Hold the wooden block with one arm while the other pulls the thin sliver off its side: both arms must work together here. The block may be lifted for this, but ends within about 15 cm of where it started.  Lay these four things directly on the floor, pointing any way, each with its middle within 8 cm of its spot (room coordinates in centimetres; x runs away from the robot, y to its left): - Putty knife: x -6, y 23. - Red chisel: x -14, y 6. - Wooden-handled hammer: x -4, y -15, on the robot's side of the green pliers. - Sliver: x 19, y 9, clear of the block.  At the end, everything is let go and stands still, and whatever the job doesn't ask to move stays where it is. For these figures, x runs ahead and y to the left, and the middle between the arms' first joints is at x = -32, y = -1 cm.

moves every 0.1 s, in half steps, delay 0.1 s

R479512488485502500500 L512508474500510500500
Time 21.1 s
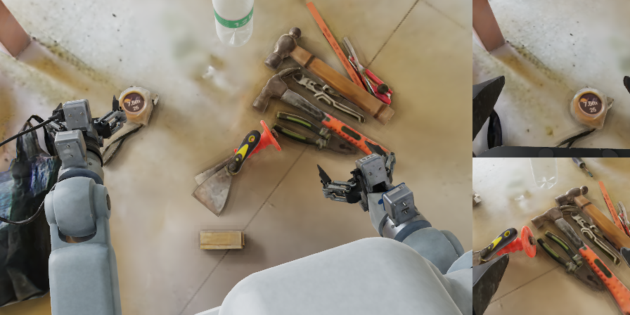C580 R543811310462560570589503546102e612730186 L421811337488560579599499516102e443762186

R460526474471504500500 L522516446502520501500
R459510484480504503500 L515520448500516500500
R460508486480504503500e497528526 L517520449498516499500e458468452
R455522475470504502500e493540538 L522516444500522500500e449460448
R458512486481500501500 L518520451499518502500
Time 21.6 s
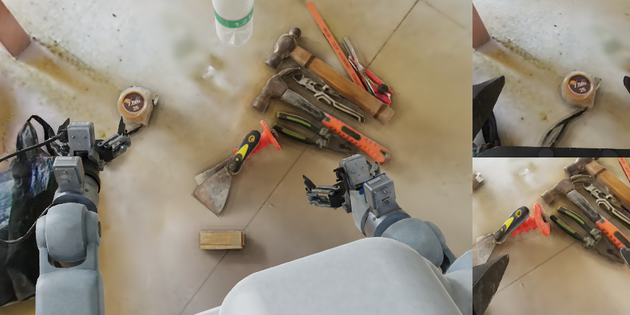C580 R535817303464575556591513540101e609736189 L426813327500558581600499501102e436757177

R458512488480502503500 L521520450500516500500
R455522475470504502500e565534621 L525520441500522500500
R463514485479502500500e572524619 L517522449498516501500
R464520481478500496500e548526620 L514520450498516501500
R450526473471502500500 L524518440500522500500
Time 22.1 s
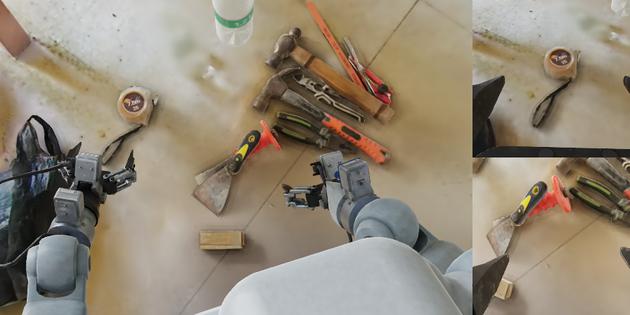C580 R526821298465585540592522533101e615744208 L432817314513558580599499484102e429748167

R462514487481500501500 L513520449499516502500
R464516488479500500500e497524576 L513522449499516502500
R457526475471502500500e488530590 L521520442500522500500
R467518491482502499500 L513522448498514499500
R465522486483502493500 L514520452498514499500
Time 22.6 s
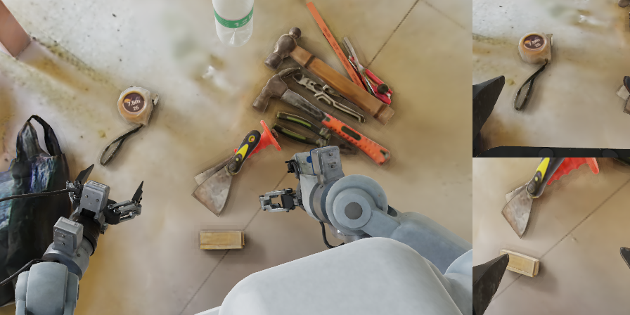C580 R515827292466592519593530524101e613752230 L438822300527557577594499467102e422740160

R451530469474502488500e438544555 L521518443500520500500
R450522477479502492500e449534560 L514520450499516502500
R456524485482502491500 L517522447498516499500
R452530472475502486500 L524522440500522500500
R455524476480502490500e443522554 L515522448498518501500
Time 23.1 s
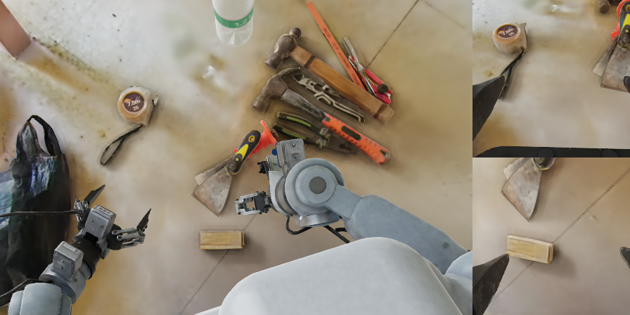C580 R503834284476597498596524515101e599760240 L443825288541556572587500451102e419735157

R456526479480502490500e453514568 L517522449498516499500
R457532475475502485500 L522520444500520500500
R456526479480502490500 L517522447498516499500
R463526483480504490500e452504557 L517520449498516499500
R470528481477504487500e459496576 L517518447500518500500
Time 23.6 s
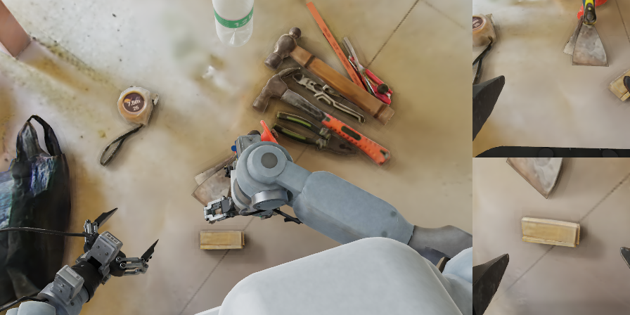C580 R492840276483596479598519507101e583765252 L448829276551556565579500438102e416731156

R471524492482502489500 L517520449498516499500
R487516496490500493500 L509514469498510499500
R495520496498500491500e491490545 L507510475500508500500
R498524499505500489500e492488550 L507508475500508500500
R498522499505498489500 L508510473498508501500
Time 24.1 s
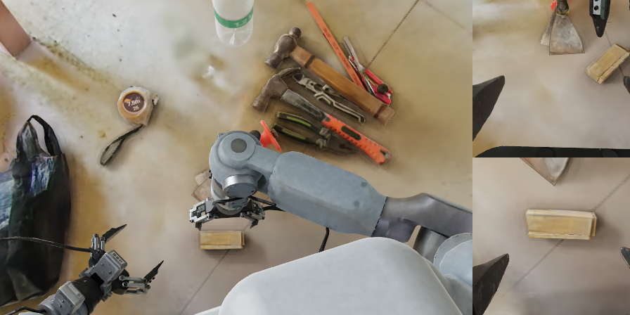C580 R487844275490595472599512505101e577764263 L451831269558555560572500431102e414729156

R499518498505500491500 L507510477499508502500
R496514499504500493500e490490535 L507506481500506500500
R497514497502500494500e493484546 L505508483498506499500
R500514506504498493500 L505506483500506500500
R500514500504498493500 L504506485500506500500
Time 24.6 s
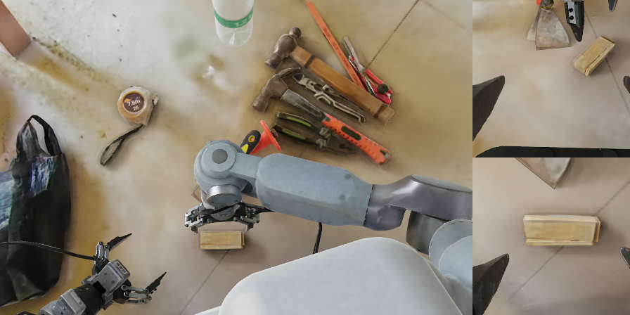C580 R486848274497597475600505505101e573761272 L453833264561555556568500427102e413728156

R499512498e491488533 L504504487
R500506500e498486535 L502504492
R505502510
hold
hold
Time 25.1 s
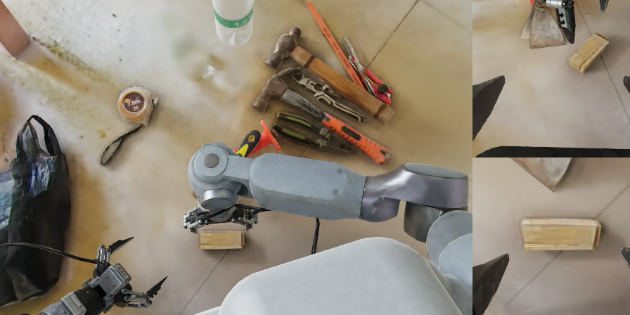C580 R486850274499597476600503506101e572760276 L454834262562555555567499425102e413728156

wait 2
R499524498
R497542495
R502544492e486492519
R502536492e488488526
R503526503
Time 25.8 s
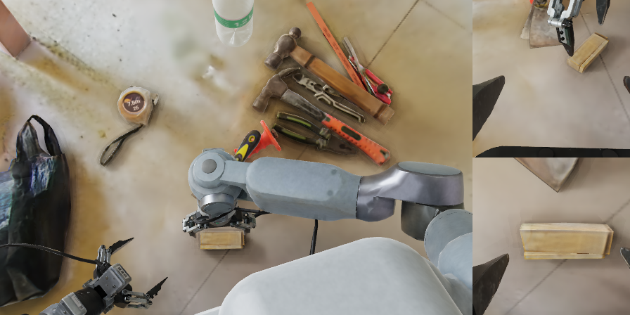C580 R485857273498597476600503506101e570759277 L454834262562555555567499425102e413728156

R502520499
R499518496
R501516496e491490518
R502516492e491488522
R504516501
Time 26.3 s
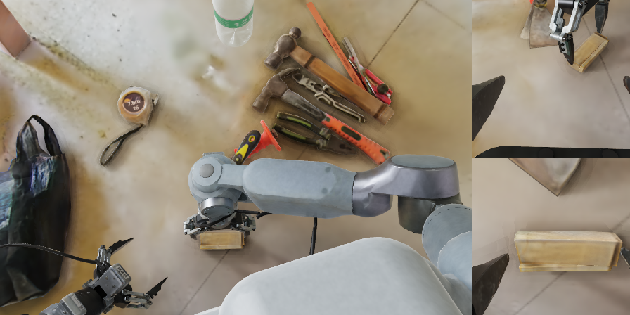C580 R485861272498597475600503505101e569758279 L454834262562556555567499425102e413728156

R504516499
R501510496
R499504498
Re493496508
Re495496509
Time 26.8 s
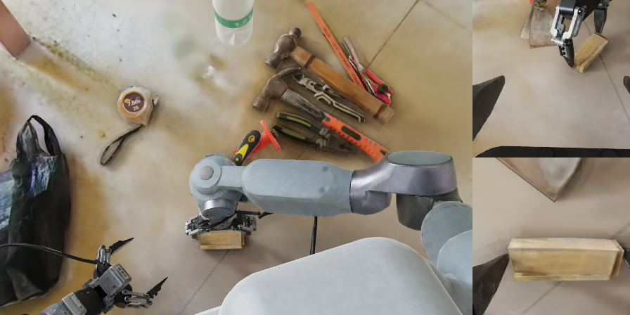C580 R486864271499597476600503505101e568758281 L454834262562556555567499425102e413728156

hold
hold
hold
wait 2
R501500498501500498468
R500500500500500500468
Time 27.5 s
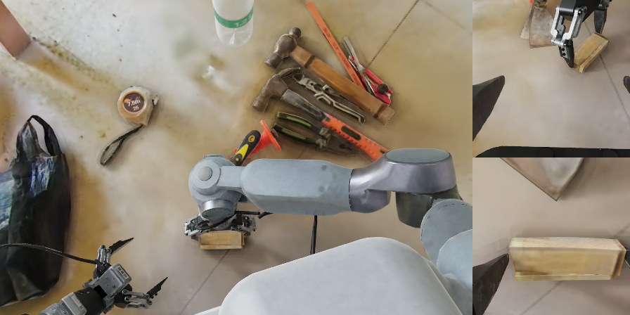C580 R486864271499597476600502506093e568757282 L454834262562556555567499425102e413728156

R498500499500500500477
R500500500500500500477
R500500500500500500477
R496476501496508501490 L511508505
R491450502493516502490 L522514509
R486458506491526504490 L531516515
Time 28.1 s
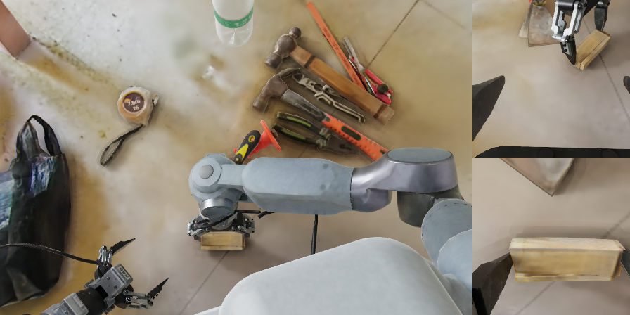C580 R486860271498596474600502500093e569757282 L456835262562556555566499425102e414729156

R482478505486532504490 L531516515
R488492505487536502490e518498503 L529516515
R490496507487538502490e520496504 L529516515
R489496509487536502490 L529518517
R487494509486536504490 L530518519
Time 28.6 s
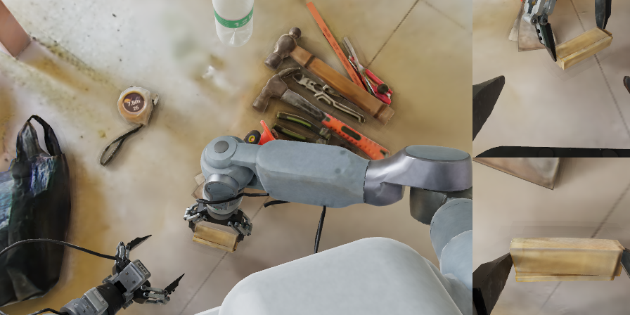C580 R482856272487593465596503472093e574757282 L462840264562556555566499425102e418734158

R488494505488536507490 L528518519
R490494507490536507490 L528516519
R489494503489534509490 L526516518
R487494502490528507490 L522514519
R493496502493522504490e514516458 L516510517
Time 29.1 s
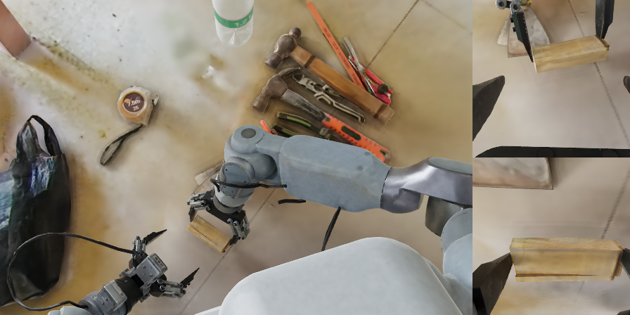C580 R479855274470587462583504444093e581758276 L469844267562556555566499425102e422739160

R493496504497512503490e505514462 L507504512
R494496498495512503490 L505504510
R491494502494514505490 L507506512
R493496502494516505490 L511508513
R495498503497516503490 L510508515
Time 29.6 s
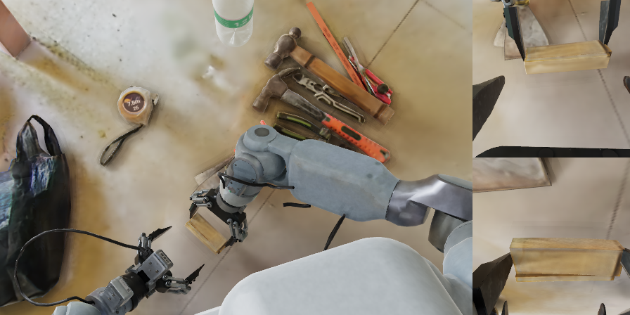C580 R478854274461584462573503432093e583761269 L472847269562556555566499425102e423742162

R493496502497514503490e505512462 L511506513
R496496501497508503490e499510468 L507502510
R496496499 L502500507
L500500506
L500498506
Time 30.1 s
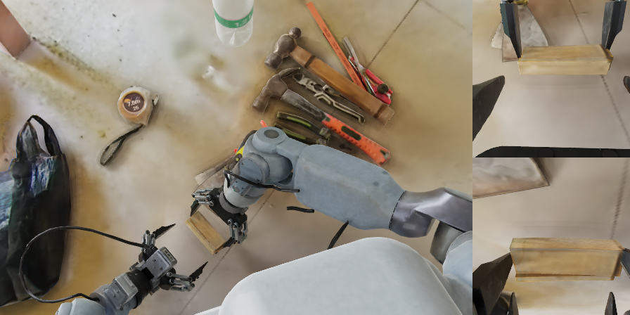C580 R477854274458583464569503428093e584762264 L473848270562556555566499425102e424743163

L502498507
L502498507
L501498504
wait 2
L507504506
L510508507
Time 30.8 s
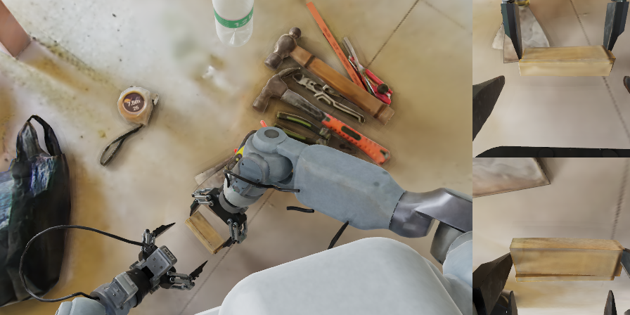C580 R477854274458583464569503427093e584762264 L473848271562556555567499425102e425744163

L512510508501498502500
L508510507
L512508503
L509510505
L508508507
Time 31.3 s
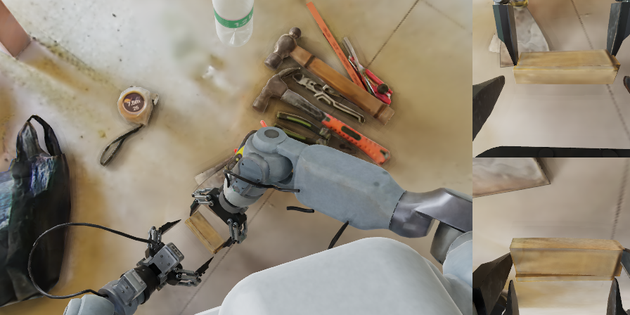C580 R477854274458583464569503427093e584762264 L476850273561556556567501426102e427746164

L503504503
hold
hold
hold
L500500500502500501468
L500500500502500501468
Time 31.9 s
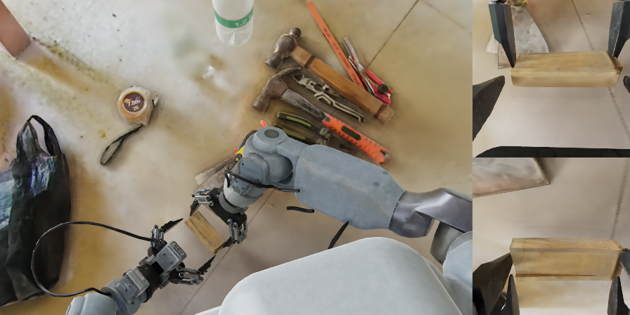C580 R477854274458583464569503428093e584762264 L476850274561556556567501426097e427746164

L501502498500500500477
L501502498500500500481
L501502498500500500481
L501502498500500500481
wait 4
L493498494
L487494488
L464482481497502503490
R503502505 L443470479496504505490
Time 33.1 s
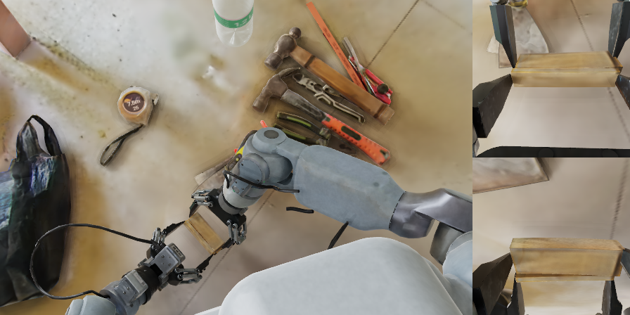C580 R476853273457582463569503428093e584762264 L475849271561556556567501426089e426746165

R521502512506496495490 L453476518493508508490
R529490508506492493490e511498497 L481480559493514510490
R530484505508490494490e513496499 L494476584497514512490
R526484503508490494490 L493480583497514512490
R532486503509488492490 L498484580495514511490
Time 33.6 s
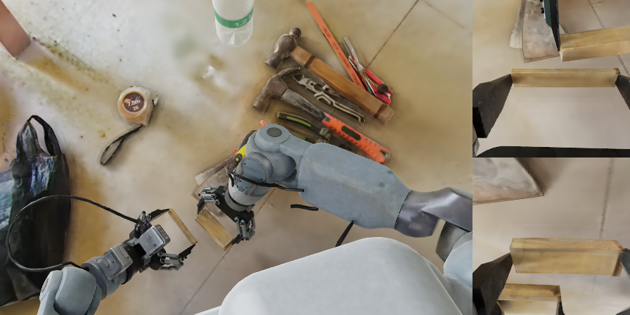C580 R483852276463586465573503432093e587761265 L468847279560565546560500420089e419745171

R529484502508488494490 L495484582495512509490
R529490502508488494490 L498486580495514509490
R530494503508488494490 L494494579495514511490
R530496505506490493490 L495494582495512511490
R530500505508490494490 L494500579495512511490
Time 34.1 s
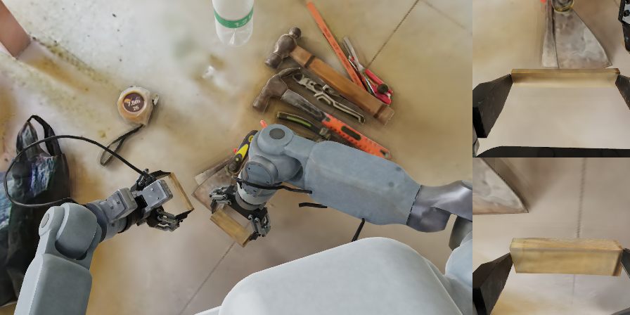C580 R491850277472591468580503439093e591759267 L467846297558574533550500413089e417751190

R530504503510488495490e519486522 L496502580497514512490
R531506501508488494490e518484524 L494504577497512512490
R530512503508488494490 L494508577497512512490
R530516503510488495490 L493514575494512513490
R531516501508488494490 L493514575494512513490
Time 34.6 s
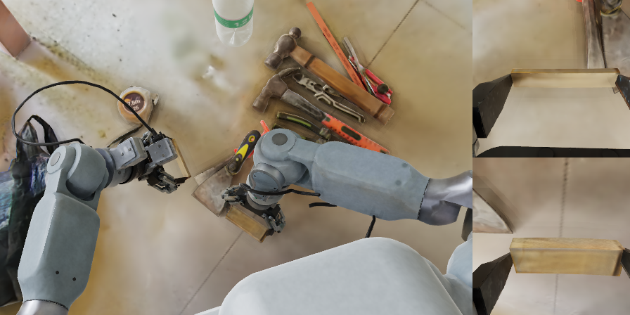C580 R501853279482595474586503448093e595756271 L465849317552582522538500408089e420754216

R527518501507488496490 L493514575497512512490
R524520503507488496490 L492516571497512512490
R523520500507490496490 L492516562495510511490
R515512498505494497490e506492514 L494510544496508507490
R509516496e501494513 L495518526
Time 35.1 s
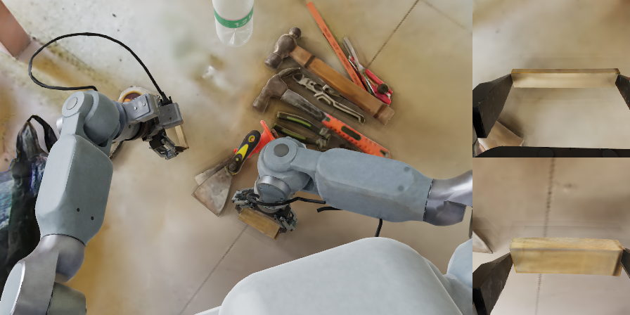C580 R507857279487597479590502456093e596755272 L465854332546588514529500404089e425753237

R504520499 L494526515
R503520497 L497526510499502502490
R499516496 L497520512
R499514496 L501514511
R501512496 L499512510
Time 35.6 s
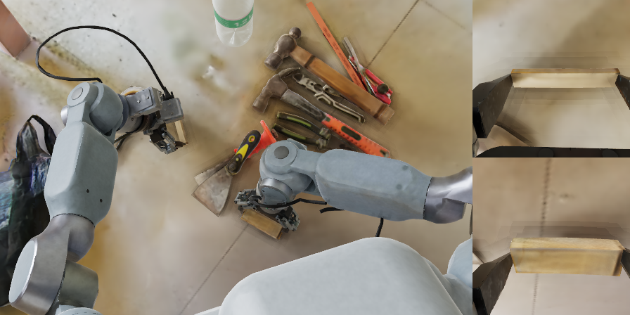C580 R507861280487597479590503456093e596755273 L464860334545588513528500404089e430751244

R502512494 L499510510499502502490
R502512494 L499508510
R500512494 L501508511
R499508496 L498506508
R499504496 L499500504
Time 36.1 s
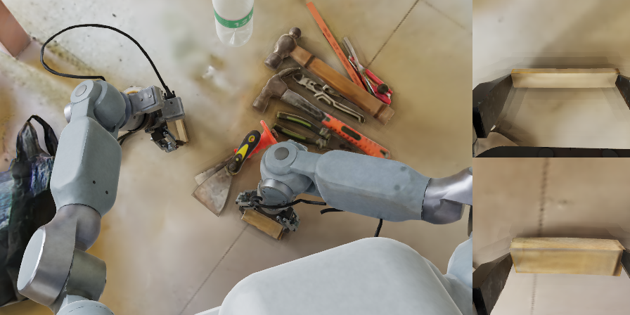C580 R508863280487597479590502456093e596755273 L464863336544589512527499404089e432751248

R499502496 Le493494504
R497502495 Le493494504
R499502496
hold
hold
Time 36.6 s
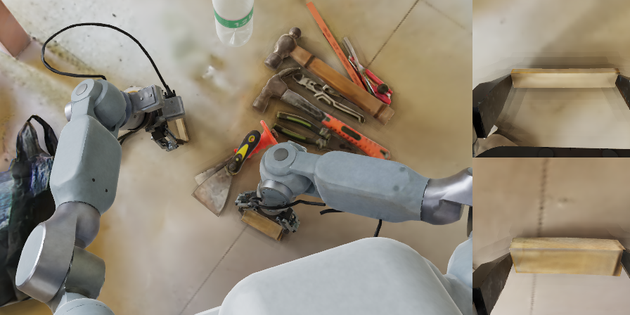C580 R508864280487597479590502456093e595755273 L464863336544589512527500404089e431750249

hold
hold
hold
R500500500500500500514 L501500502500500500514
R500500500500500500508 L499500502500500500513
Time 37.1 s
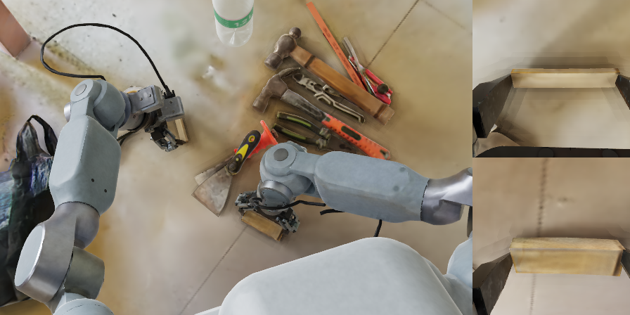C580 R508864280487597479590502456093e595755273 L464863336544589512527499404089e431750249

R500500500500500500507 L499500502500500500511
L503498503
L503498503
hold
hold
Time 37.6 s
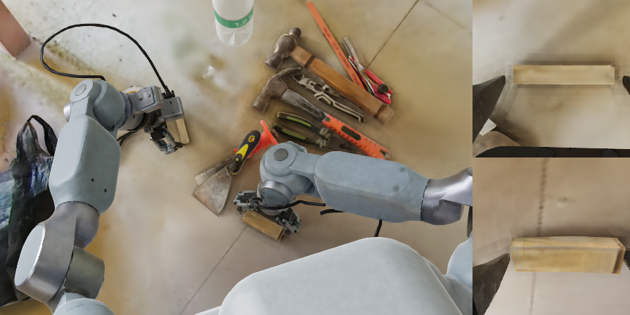C580 R508864280487597479590502456100e596755273 L464863336544589512527499404101e430750248

R500476500 L488472499
R500454500 L475446493
R499424512 L473436484
R499404527 L488438476
R501426548513486499500 L508454473504492495500
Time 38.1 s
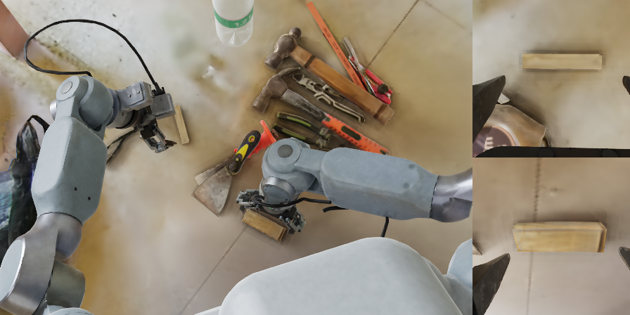C580 R510851281488597478590501457100e599753275 L459852333544589512528499404101e423750240

R503456555521472500500 L518468474504484493500
R511472557521470498500 L525484464502480492500
R518476566520472495500 L531486465505480491500
R510484545513482498500e503474540 L520492473504488495500
R509484546513482498500e503470540 L522494469502488494500
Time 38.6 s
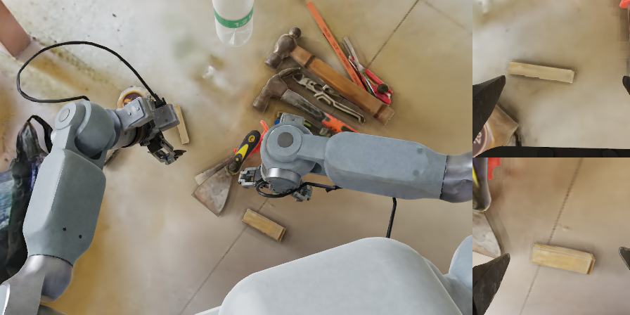C580 R512844295493600493597505478100e601747283 L465847327547586522542500409101e419753225

R516482559518474497500 L528488469502482492500
R509484548513482498500 L522496469502486494500
R510486545513482498500 L523494469502486494500
R514482558518474497500 L526490468504482493500
R509484546513482499500e509472528 L522496469502488494500
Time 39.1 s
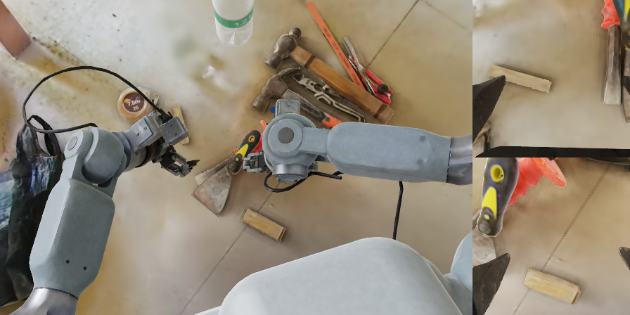C580 R516841306497600504600504497100e602742289 L470844322548583530554500416101e421755214

R508484546512482501500e514470525 L522496467501488496500
R514482558518474501500 L523490469506480495500
R513486548514482502500 L524496467504486495500
R511486543512482503500 L526496466502488494500
R512482558517474505500 L527488470506482495500
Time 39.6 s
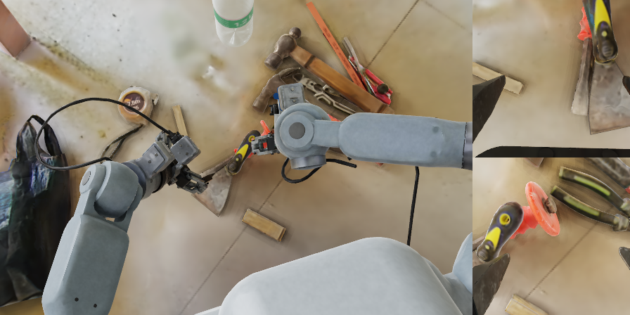C580 R519837320493598517598504518100e607735294 L476842315546579540565501424101e425757198

R513484548513484504500 L528494469504488495500
R512486543511484505500 L528494467502488494500
R511482557515474506500 L525490472506480495500
R516484546512482503500 L527496470504486495500
R511486541512484503500 L522498473502488494500
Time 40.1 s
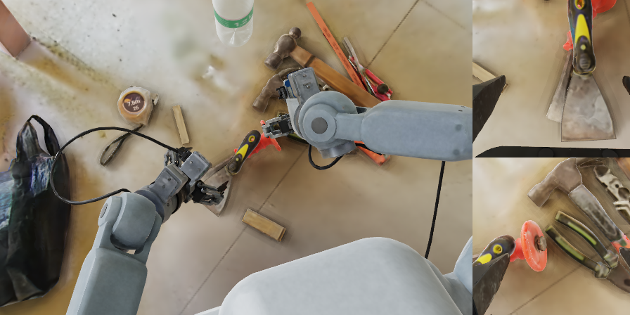C580 R523833333484595527593505536100e614728295 L484841307543576549575500433101e432758186

R510488545513480504500 L512496487504486495500
R515486548513482504500 L518498480504486495500
R509492528508492502500 L510500486501492496500
R508494521506494502500 L512506493
R504492522505490504500 L508510502
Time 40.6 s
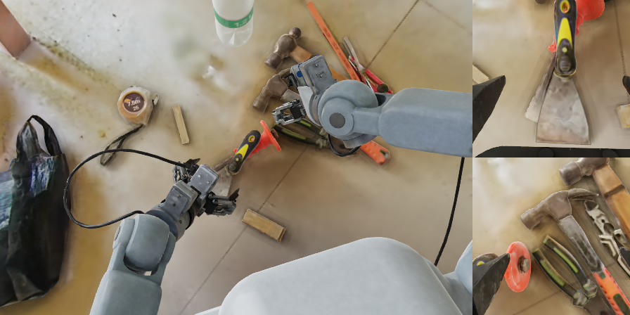C580 R524831341477592533587505549100e618723295 L487840305542573554580499440101e438758179

R509492526506492502500e507476510 L510512503
R508494523506494502500e502478513 L508510502
R505494520506494502500 L508508500e517506499
R505494518506494500500 L508508500500498500500e518504497
R503494518504494501500 L506510500
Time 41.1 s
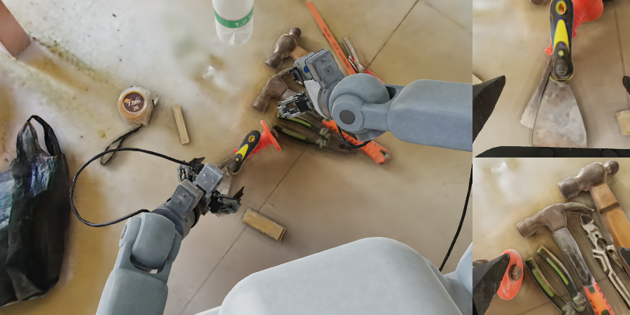C580 R526830346473590535583503555100e620719296 L489842306541573555580499441101e440759180

R504494516504494501500 L505512497
R506496516 L507508498
R500498506 L502504499
hold
hold
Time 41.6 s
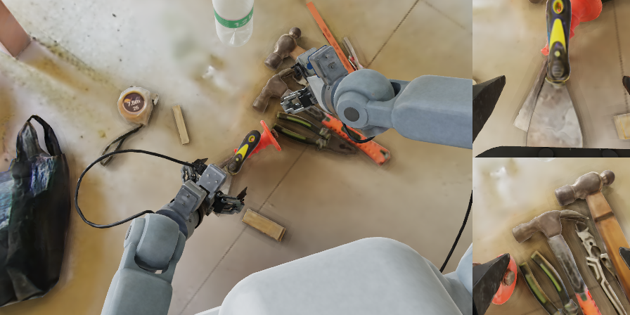C580 R527829348472589536582502557100e620718296 L490843306541573555581499441101e442760181

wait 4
L505516512502502501460
L510528524502502501460
L512532522498502499460
L511526518498502499473
L505516512500502500485
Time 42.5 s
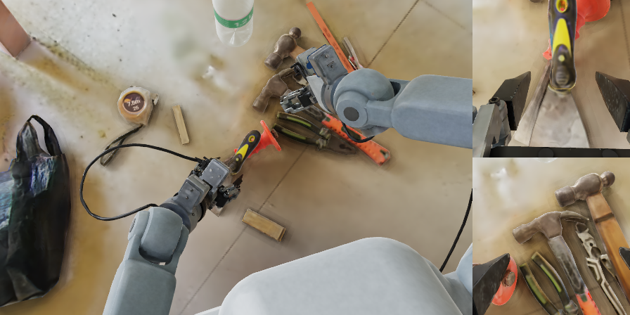C580 R526829349472589536582502557100e620718297 L492849311542573555580499440051e443762185

L508512509500502500494
L508512507
L510512507
L508512507
L508512509e491502516
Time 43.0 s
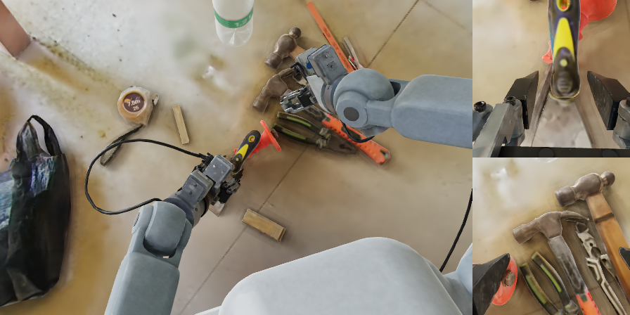C580 R526829349472589536582502557100e620718297 L493852312542573554579499439045e444763189

L508510509e489500518
L505510506
L502506501
hold
hold
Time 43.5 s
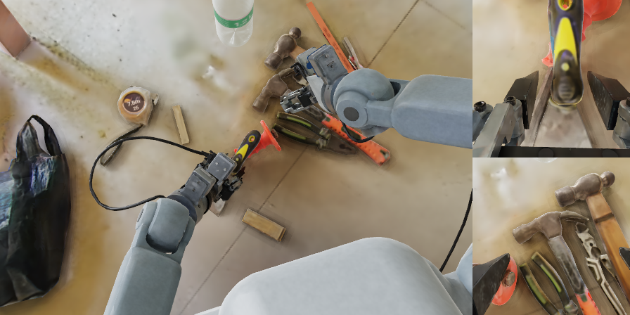C580 R526829349472589536582502557100e620718297 L494854314542573554579500439045e443763191

hold
L502500501500500500460
L502500501500500500460
L502500501500500500467
L502500501500500500470
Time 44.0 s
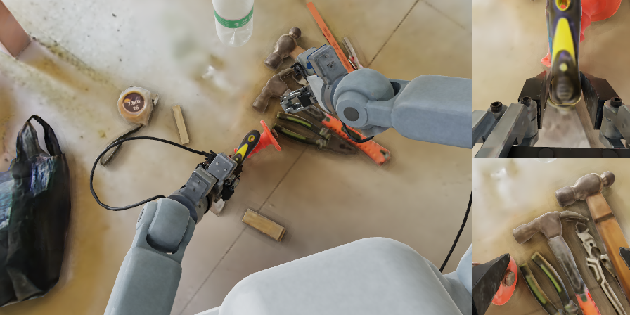C580 R526829349472589536582502557100e620718297 L494854314542573554579500439030e442763190

L502500501500500500470
L500500500500500500470
L492458491
L482416484
L460432472497502503490
L447470462493506508490
L441494454489506509490
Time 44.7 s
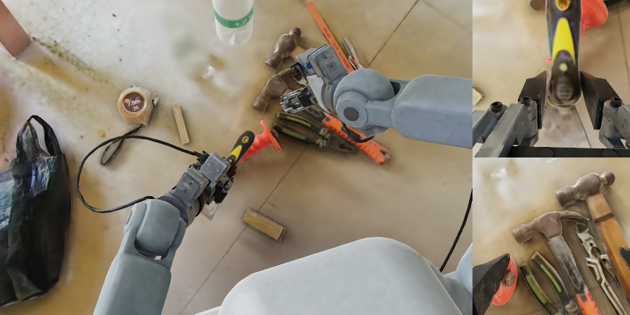C580 R526829349472589536582502557100e620718297 L489843309542575552578499438030e437760186

L440500456489506509490
L440504456491506510490
L439506453491506510490
L463504470494504505490
L463504470494504505490
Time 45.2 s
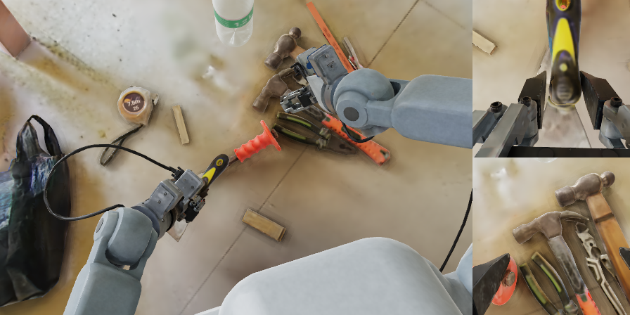C580 R526829349472589536582502557100e620718297 L476844299538582543575500434030e426754182

L452506459491506508490
L435510450489506509490
L462504472494502505490
L462504472494502507490
L452506459491506508490
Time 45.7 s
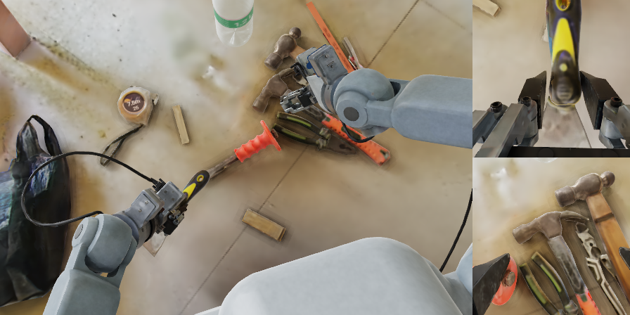C580 R526829349472589536582502557100e620718297 L465846290535587535572499431030e419749180

L437508451491506510490e474474482
L463504470494504507490e492486485
L467512472494504507490
L454522464493504508490
L444528457491504510490
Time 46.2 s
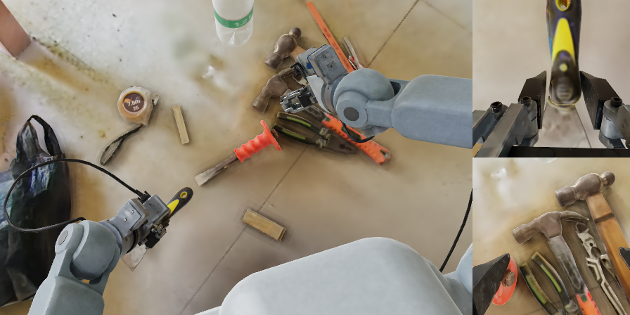C580 R526829349472589536582502557100e620718297 L453849281530591529569500428030e415746178

L466518467492504506490
L482524484
L490532493
L490534493
L492526493
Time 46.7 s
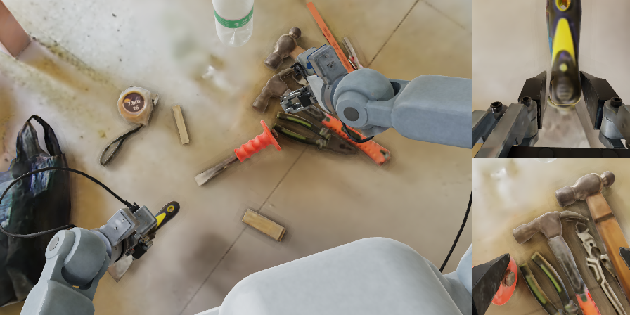C580 R526829349472589536582502557100e620718297 L449855276528593525568499426030e414744178

L493520496
L494518498e513508498
L494516498e514508496
L495514496
L493514494
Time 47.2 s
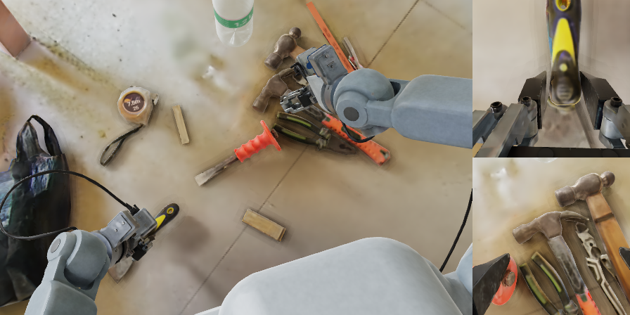C580 R526829349472589536582502557100e620718297 L447860276528593525568499426030e416747178

L495514494
L495508496
L496502499
hold
hold
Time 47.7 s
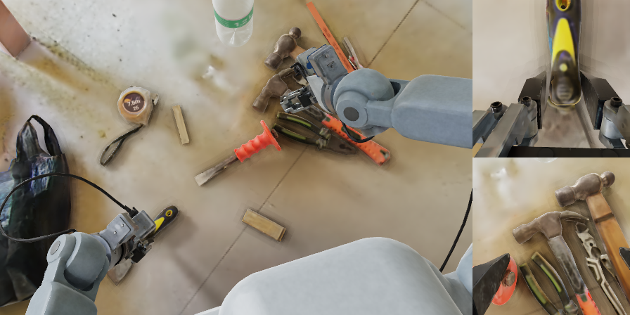C580 R526829349472589536582502557100e620718297 L447862275528593525568499427030e417747178

L498500499502500501516
L498500499502500501516
L499500496500500500514
L499500498500500500505
hold
hold
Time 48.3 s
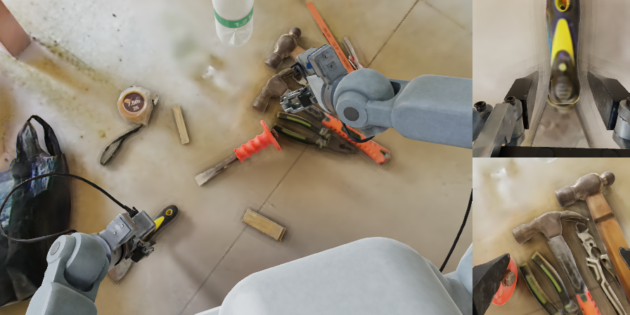C580 R526829349472589536582502557100e620718297 L447862275528593525568500426045e416746177

hold
R504506509500496500500 L502470501
R509512519500490500500 L501440502
R516518525500490500500 L504424507
R513512518 L507452506
R513512518499494498500 L525468520501502498500
R510514522499490498500e491484518 L543468531501504498500
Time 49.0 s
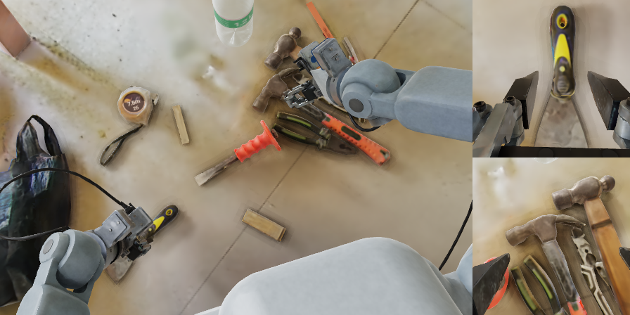C580 R527832352469589534578503563100e620717298 L447850276528593525568500426045e413743176

R517518528501490498500e490482520 L553460549503506497500
R517516528501490498500 L558472550503508497500
R517518528499490498500 L557484554505508497500e526536539
R513516527501490498500 L562490553503508497500e534538541
R511510518501494498500 L538496534
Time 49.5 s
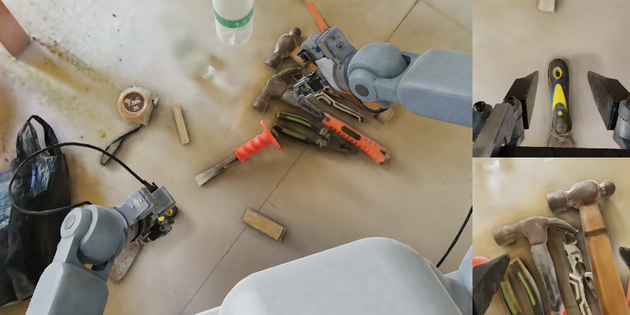C580 R530836358467590530571503570100e617714301 L460844286531592525563500423045e416748183

R512512516501494498500 L538494536503504497500
R510514522501490498500 L547496541501506498500
R513518527499490498500e481488522 L560492551501506496500
R511510520e486486519 L538494536e531524528
R511510520501494498500 L536496533502504499500e534524526
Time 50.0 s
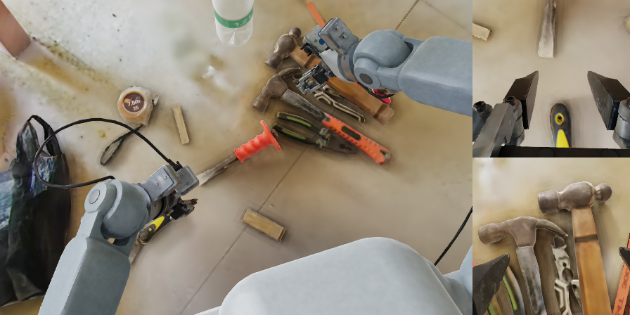C580 R532839362466590527566503575100e615714304 L471843296534591525560499420045e421754193

R510514517500490500500 L548496541501506498500
R514516525501490498500 L560492551501508496500
R513510518501494498500 L538492536
R508512517501496498500 L536496533502504499500e538520528
R504516516500494500500 L547496541502506499500e548524537
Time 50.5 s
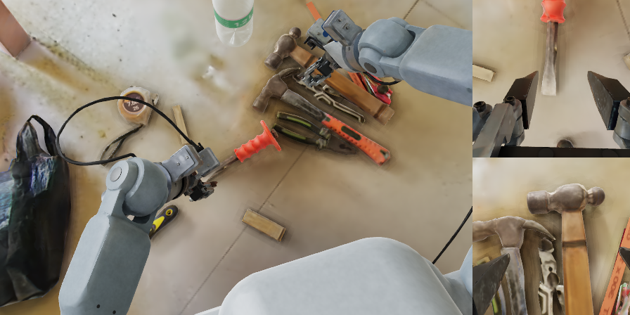C580 R534842367465590524561503580100e611713307 L482842305536590524555500417045e429759202

R505516518500494500500 L557490548501506496500
R510512515 L533494537
R504514509e485498510 L528506527
R498516506e482500511 L525514520501502498500e537512517
R499514504 L526514518e538512513
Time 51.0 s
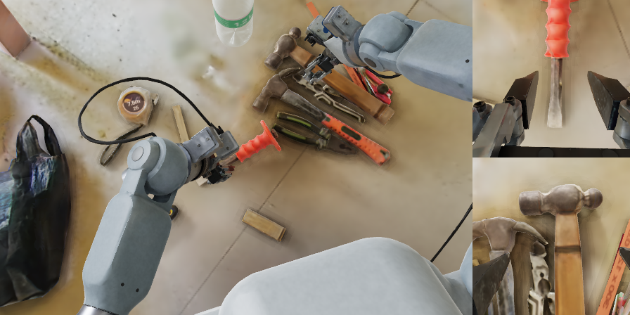C580 R534846369464590523558503581100e608714309 L492842314538589523552500415045e436763210

R500512506 L521512514
R499510504 L516512511
R500510500 L513508514
R502510501 L513506512502502501500
R500510500 L514504510
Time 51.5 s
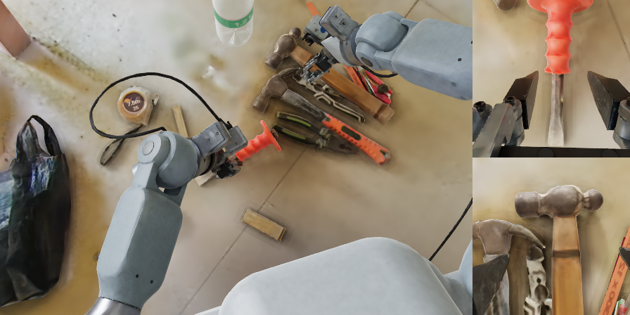C580 R533848371464590523558503581100e605715310 L495845316539589523553499415045e441764212

R500508500 L514504510
R501508498 L514504510
R501506498 L508502509e515504506
R501504498 L505500506e512502503
L504498501
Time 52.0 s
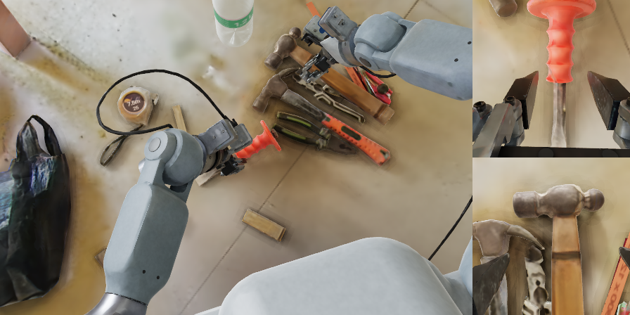C580 R533849371464590523559503581100e604716310 L497845318539589524552500415045e443765213

hold
hold
hold
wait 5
R490514512500502500460 L510522507501502498500
R481526522500506500460 L517540513
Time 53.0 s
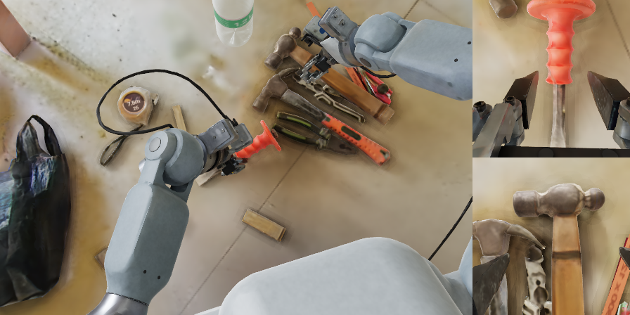C580 R533850372464591523559503581090e603717310 L498847318540589524551500414045e445765214

R481526524500508500460 L515544513498502501500
R489520524500508500467 L511534512
R497510516500504500479 L506518508
R495512509500502500489 L503514505
R495516509 L504516507
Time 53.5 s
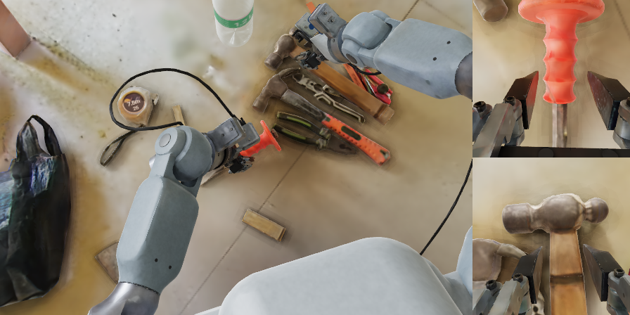C580 R529855376465591524562503578038e596722311 L501854320540589522551499414045e448765218

R493516504 L506516508e492496514
R498512508 L503514505e488496513
R498512508 L497514503
R496512507 L499514504
R496514505 L503512505
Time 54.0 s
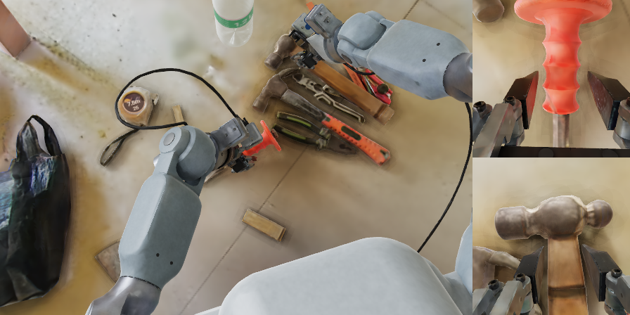C580 R528858376465591524562503578037e592724311 L502857321539589522551499414045e448765220

R499510504 L505506506
R501504502 L501502504
L501500504e488496507
L499500504e488496507
L491502502
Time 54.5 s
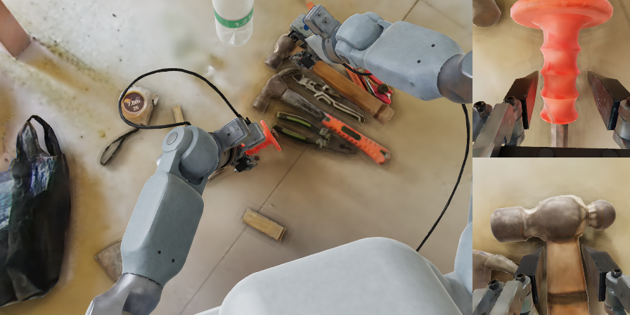C580 R527860377465591524562503578037e590725311 L504859321540589523551499414045e448765221

L496500501
hold
hold
hold
hold
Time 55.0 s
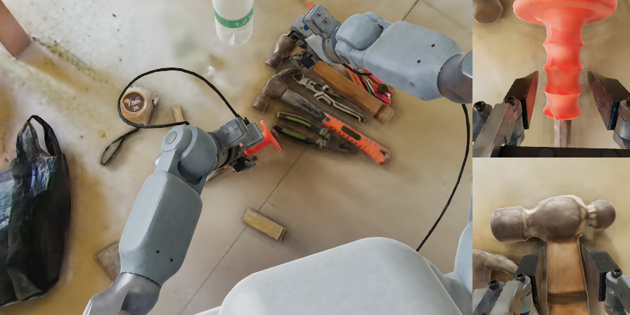C580 R527860377465591524562503578037e590725311 L503859321539589522551499414045e448765221

hold
R500500500500500500462 L500500500501500498460
R500500500500500500462 L500500500501500498460
R498500499500500500472 L498502499500500500466
R498500499500500500472 L500502500500500500468
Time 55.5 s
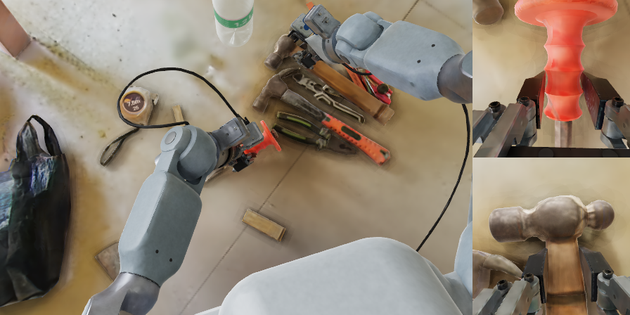C580 R527860377465591524562503578028e590725311 L503858321540589523551499414032e447765221

R498500499500500500472 L500502500500500500468
L500502500500500500468
R497488510 L499472496
R495476517 L498442491
R493476519 L505446497
R491452516 L506458485
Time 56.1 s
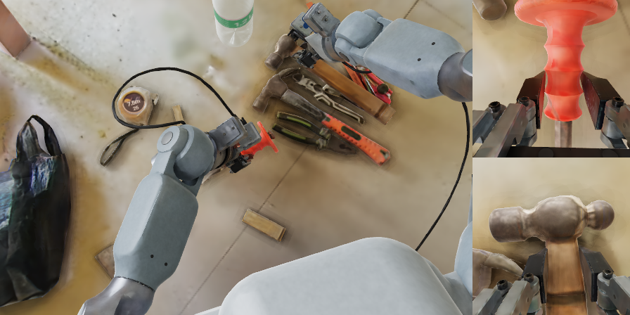C580 R528859377466591523562503578028e591724311 L501853320539589522551499414032e445765219

R493428508 L499466460501504498490
R490422512 L498470458
R477436487505498506490 L500476458502504499490
R472450454503494505490 L498484449502506499490
R474464440500492506490 L495492446
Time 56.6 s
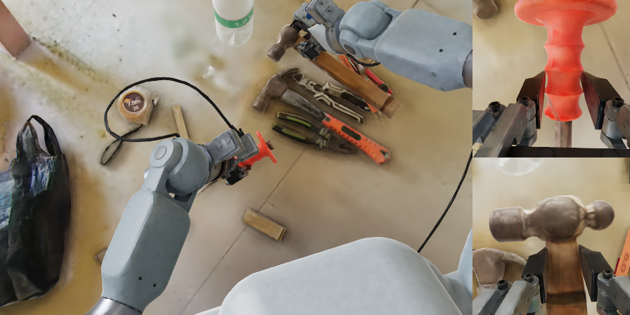C580 R528846374466591524561502579028e601717311 L499847309540589522549500413032e439764209

R474474440501492504490 L498492449501504498490
R477484441503494505490 L498492449501506498490e500498450
R475490435503492505490 L496492451e505498447
R477494429501492504490 L496492449501502498490
R476492431501492504490 L494492448501504498490
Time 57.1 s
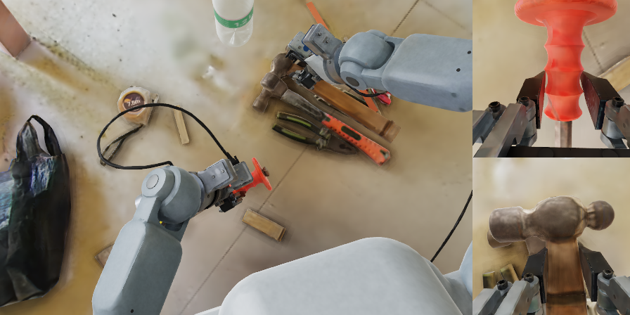C580 R524844357463590522556503583028e608714308 L497846296541589520545499411032e437762197

R478490433503492505490 L494492450
R476490433503494505490 L496492451502504499490e505492447
R477492429501494504490 L496492449e510490443
R474492430501492504490 L497492447499504498490
R476492431503492505490 L494492448
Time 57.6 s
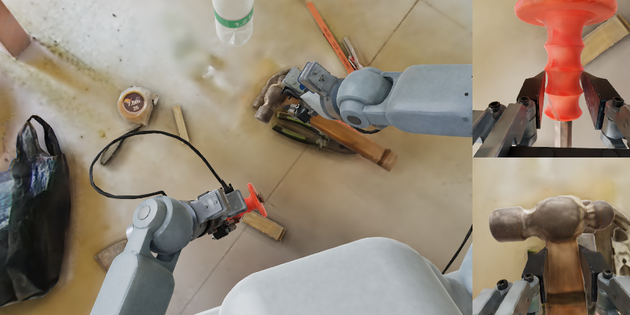C580 R521843341460589521552503585028e613715305 L494846284541589519543499410032e435759186

R478490431503492505490e518512480 L491492452502504499490e500484448
R479492429501492504490e517514478 L494494448e507482448
R476492431501494504490 L495496446501502498490
R473490434501494504490 L492496448500504500490
R476490433501492504490 L494496450501504498490
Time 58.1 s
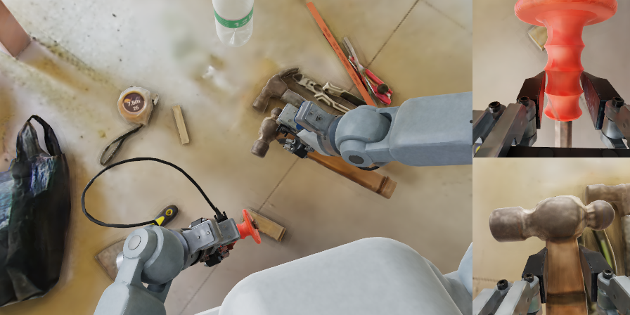C580 R517843323458588520546502589028e615718301 L491846271542589518540500408032e434755174

R479512436501494504490 L496510455501504498490
R481530443501496504490 L496524457e509488467
R483534449501496502490 L495528461e512490472
R491518474e496522486 L498516477
R492520493e497520489 L503516490
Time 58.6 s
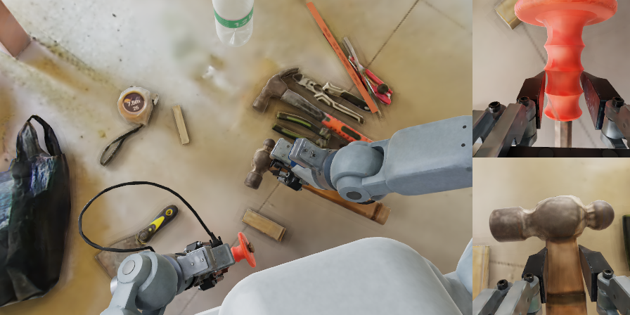C580 R514849307456588518542503591028e614724299 L489850259542589516538499407032e434751166

R490524505 L502520499
R491526504 L505522497
R491520502 L506516500
R493516502 L506512502
R494512500 L506508502
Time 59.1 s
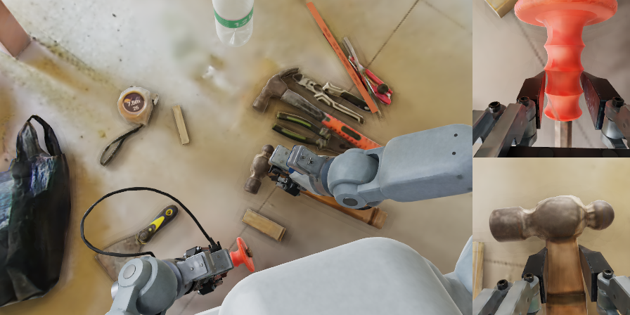C580 R514856307456588518543502590028e611728297 L488856258542589516538499407032e434751166

R494510500 L508506502
R491510502 L507506504
R491510502 L507508504
R491508502 L507506504
R493502502 L507502504
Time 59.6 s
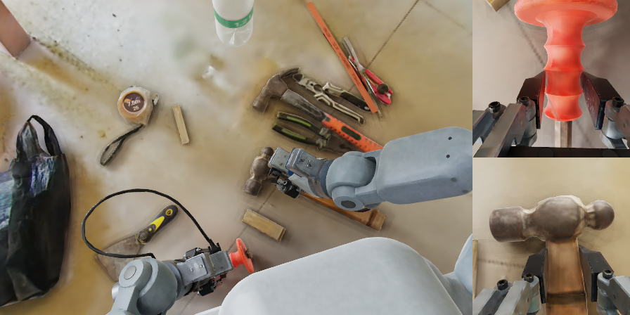C580 R514860307456588518543502590028e610730297 L488858258542589516538499407032e435751167

R493496502 L507498504
R493494504 L507496506
R491494504 L507496506
R493494504 L507496504
R493494504 L507496504
R493496502 L507496504
R495496503 L505498504
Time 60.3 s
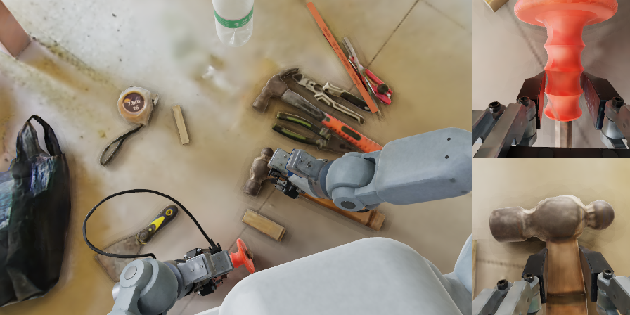C580 R514860307455587519542502591028e610730297 L489858258542589517538499407032e435752167

R495496503 L503498503
R496496501
hold
hold
hold
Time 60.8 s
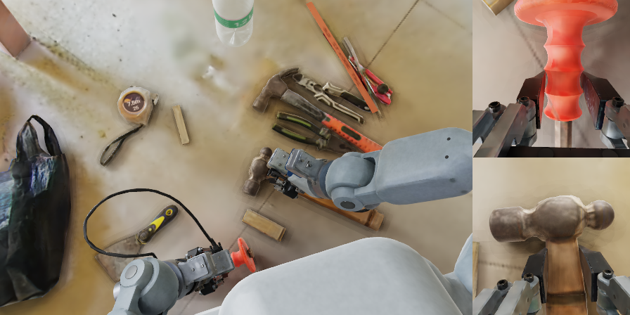C580 R513859307455587519542503591028e609730297 L489858258542589517538499407032e435752167

hold
R499500502500500500520 L500500500500502500516
R499500502500500500520 L500500500500502500516
R502502501500500500517 L498500499500500500514
R509508492499498498505 L497502495498500499505
R509508492 L497504495
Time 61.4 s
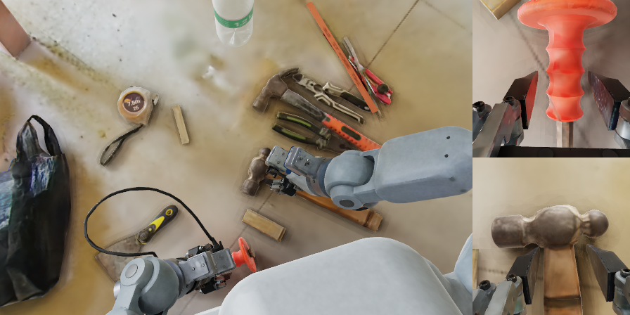C580 R512858308454587519542502591047e610730297 L490857259543589517537500407046e435752167

R508506494 L495504496
R507504498 L496502499
R504466499 L496464501
R504430499 L498428499
R497408503 L501408502
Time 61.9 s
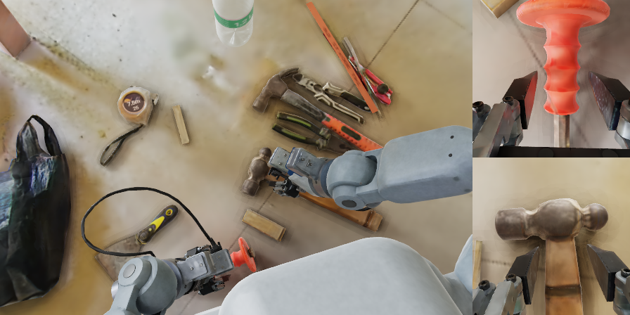C580 R514855307455588518542502591047e612728297 L489854258543589516537499407047e434751166

R495404503 L502406501
R505404506e550456485 L494406498
R510406507e552454480 L488408497
R513408506 L481412494
R513408506 L475414493e486472475
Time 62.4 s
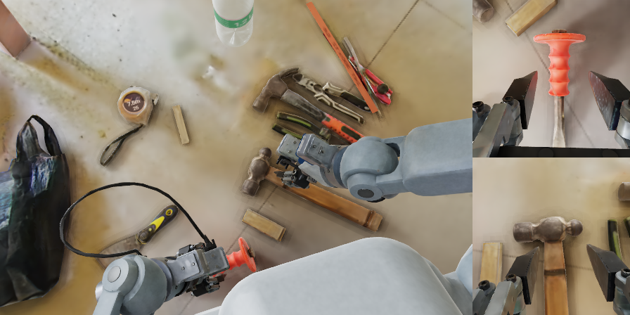C580 R517833308456588518542502591047e623716295 L487831257543589516537499407047e427744162

R505442506 L485448496e499484481
R495476503 L496482501
R497496497
hold
hold
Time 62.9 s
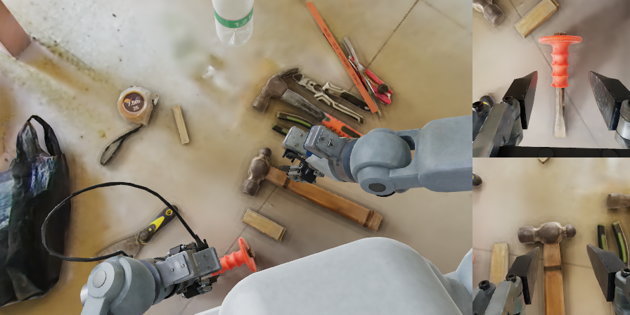C580 R518824309455587519542502591047e627711294 L484822257543589517537499407047e426741159

hold
hold
hold
hold
hold
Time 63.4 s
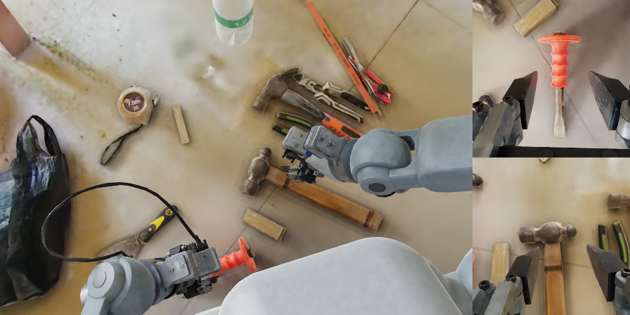C580 R518824309455587518542503591047e627711294 L484822257543589516537499407047e426741159

hold
hold
hold
hold
hold
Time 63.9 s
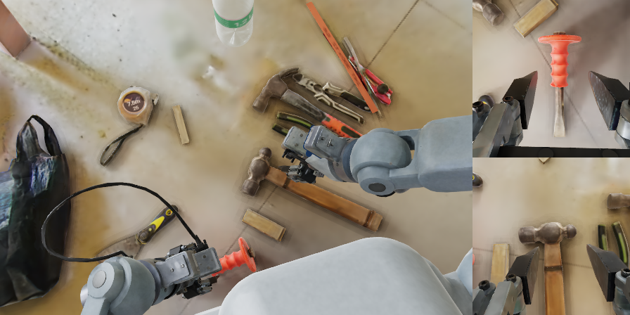C580 R518824309455587518542503591047e627711294 L484822257543589516537499407047e426741159

done
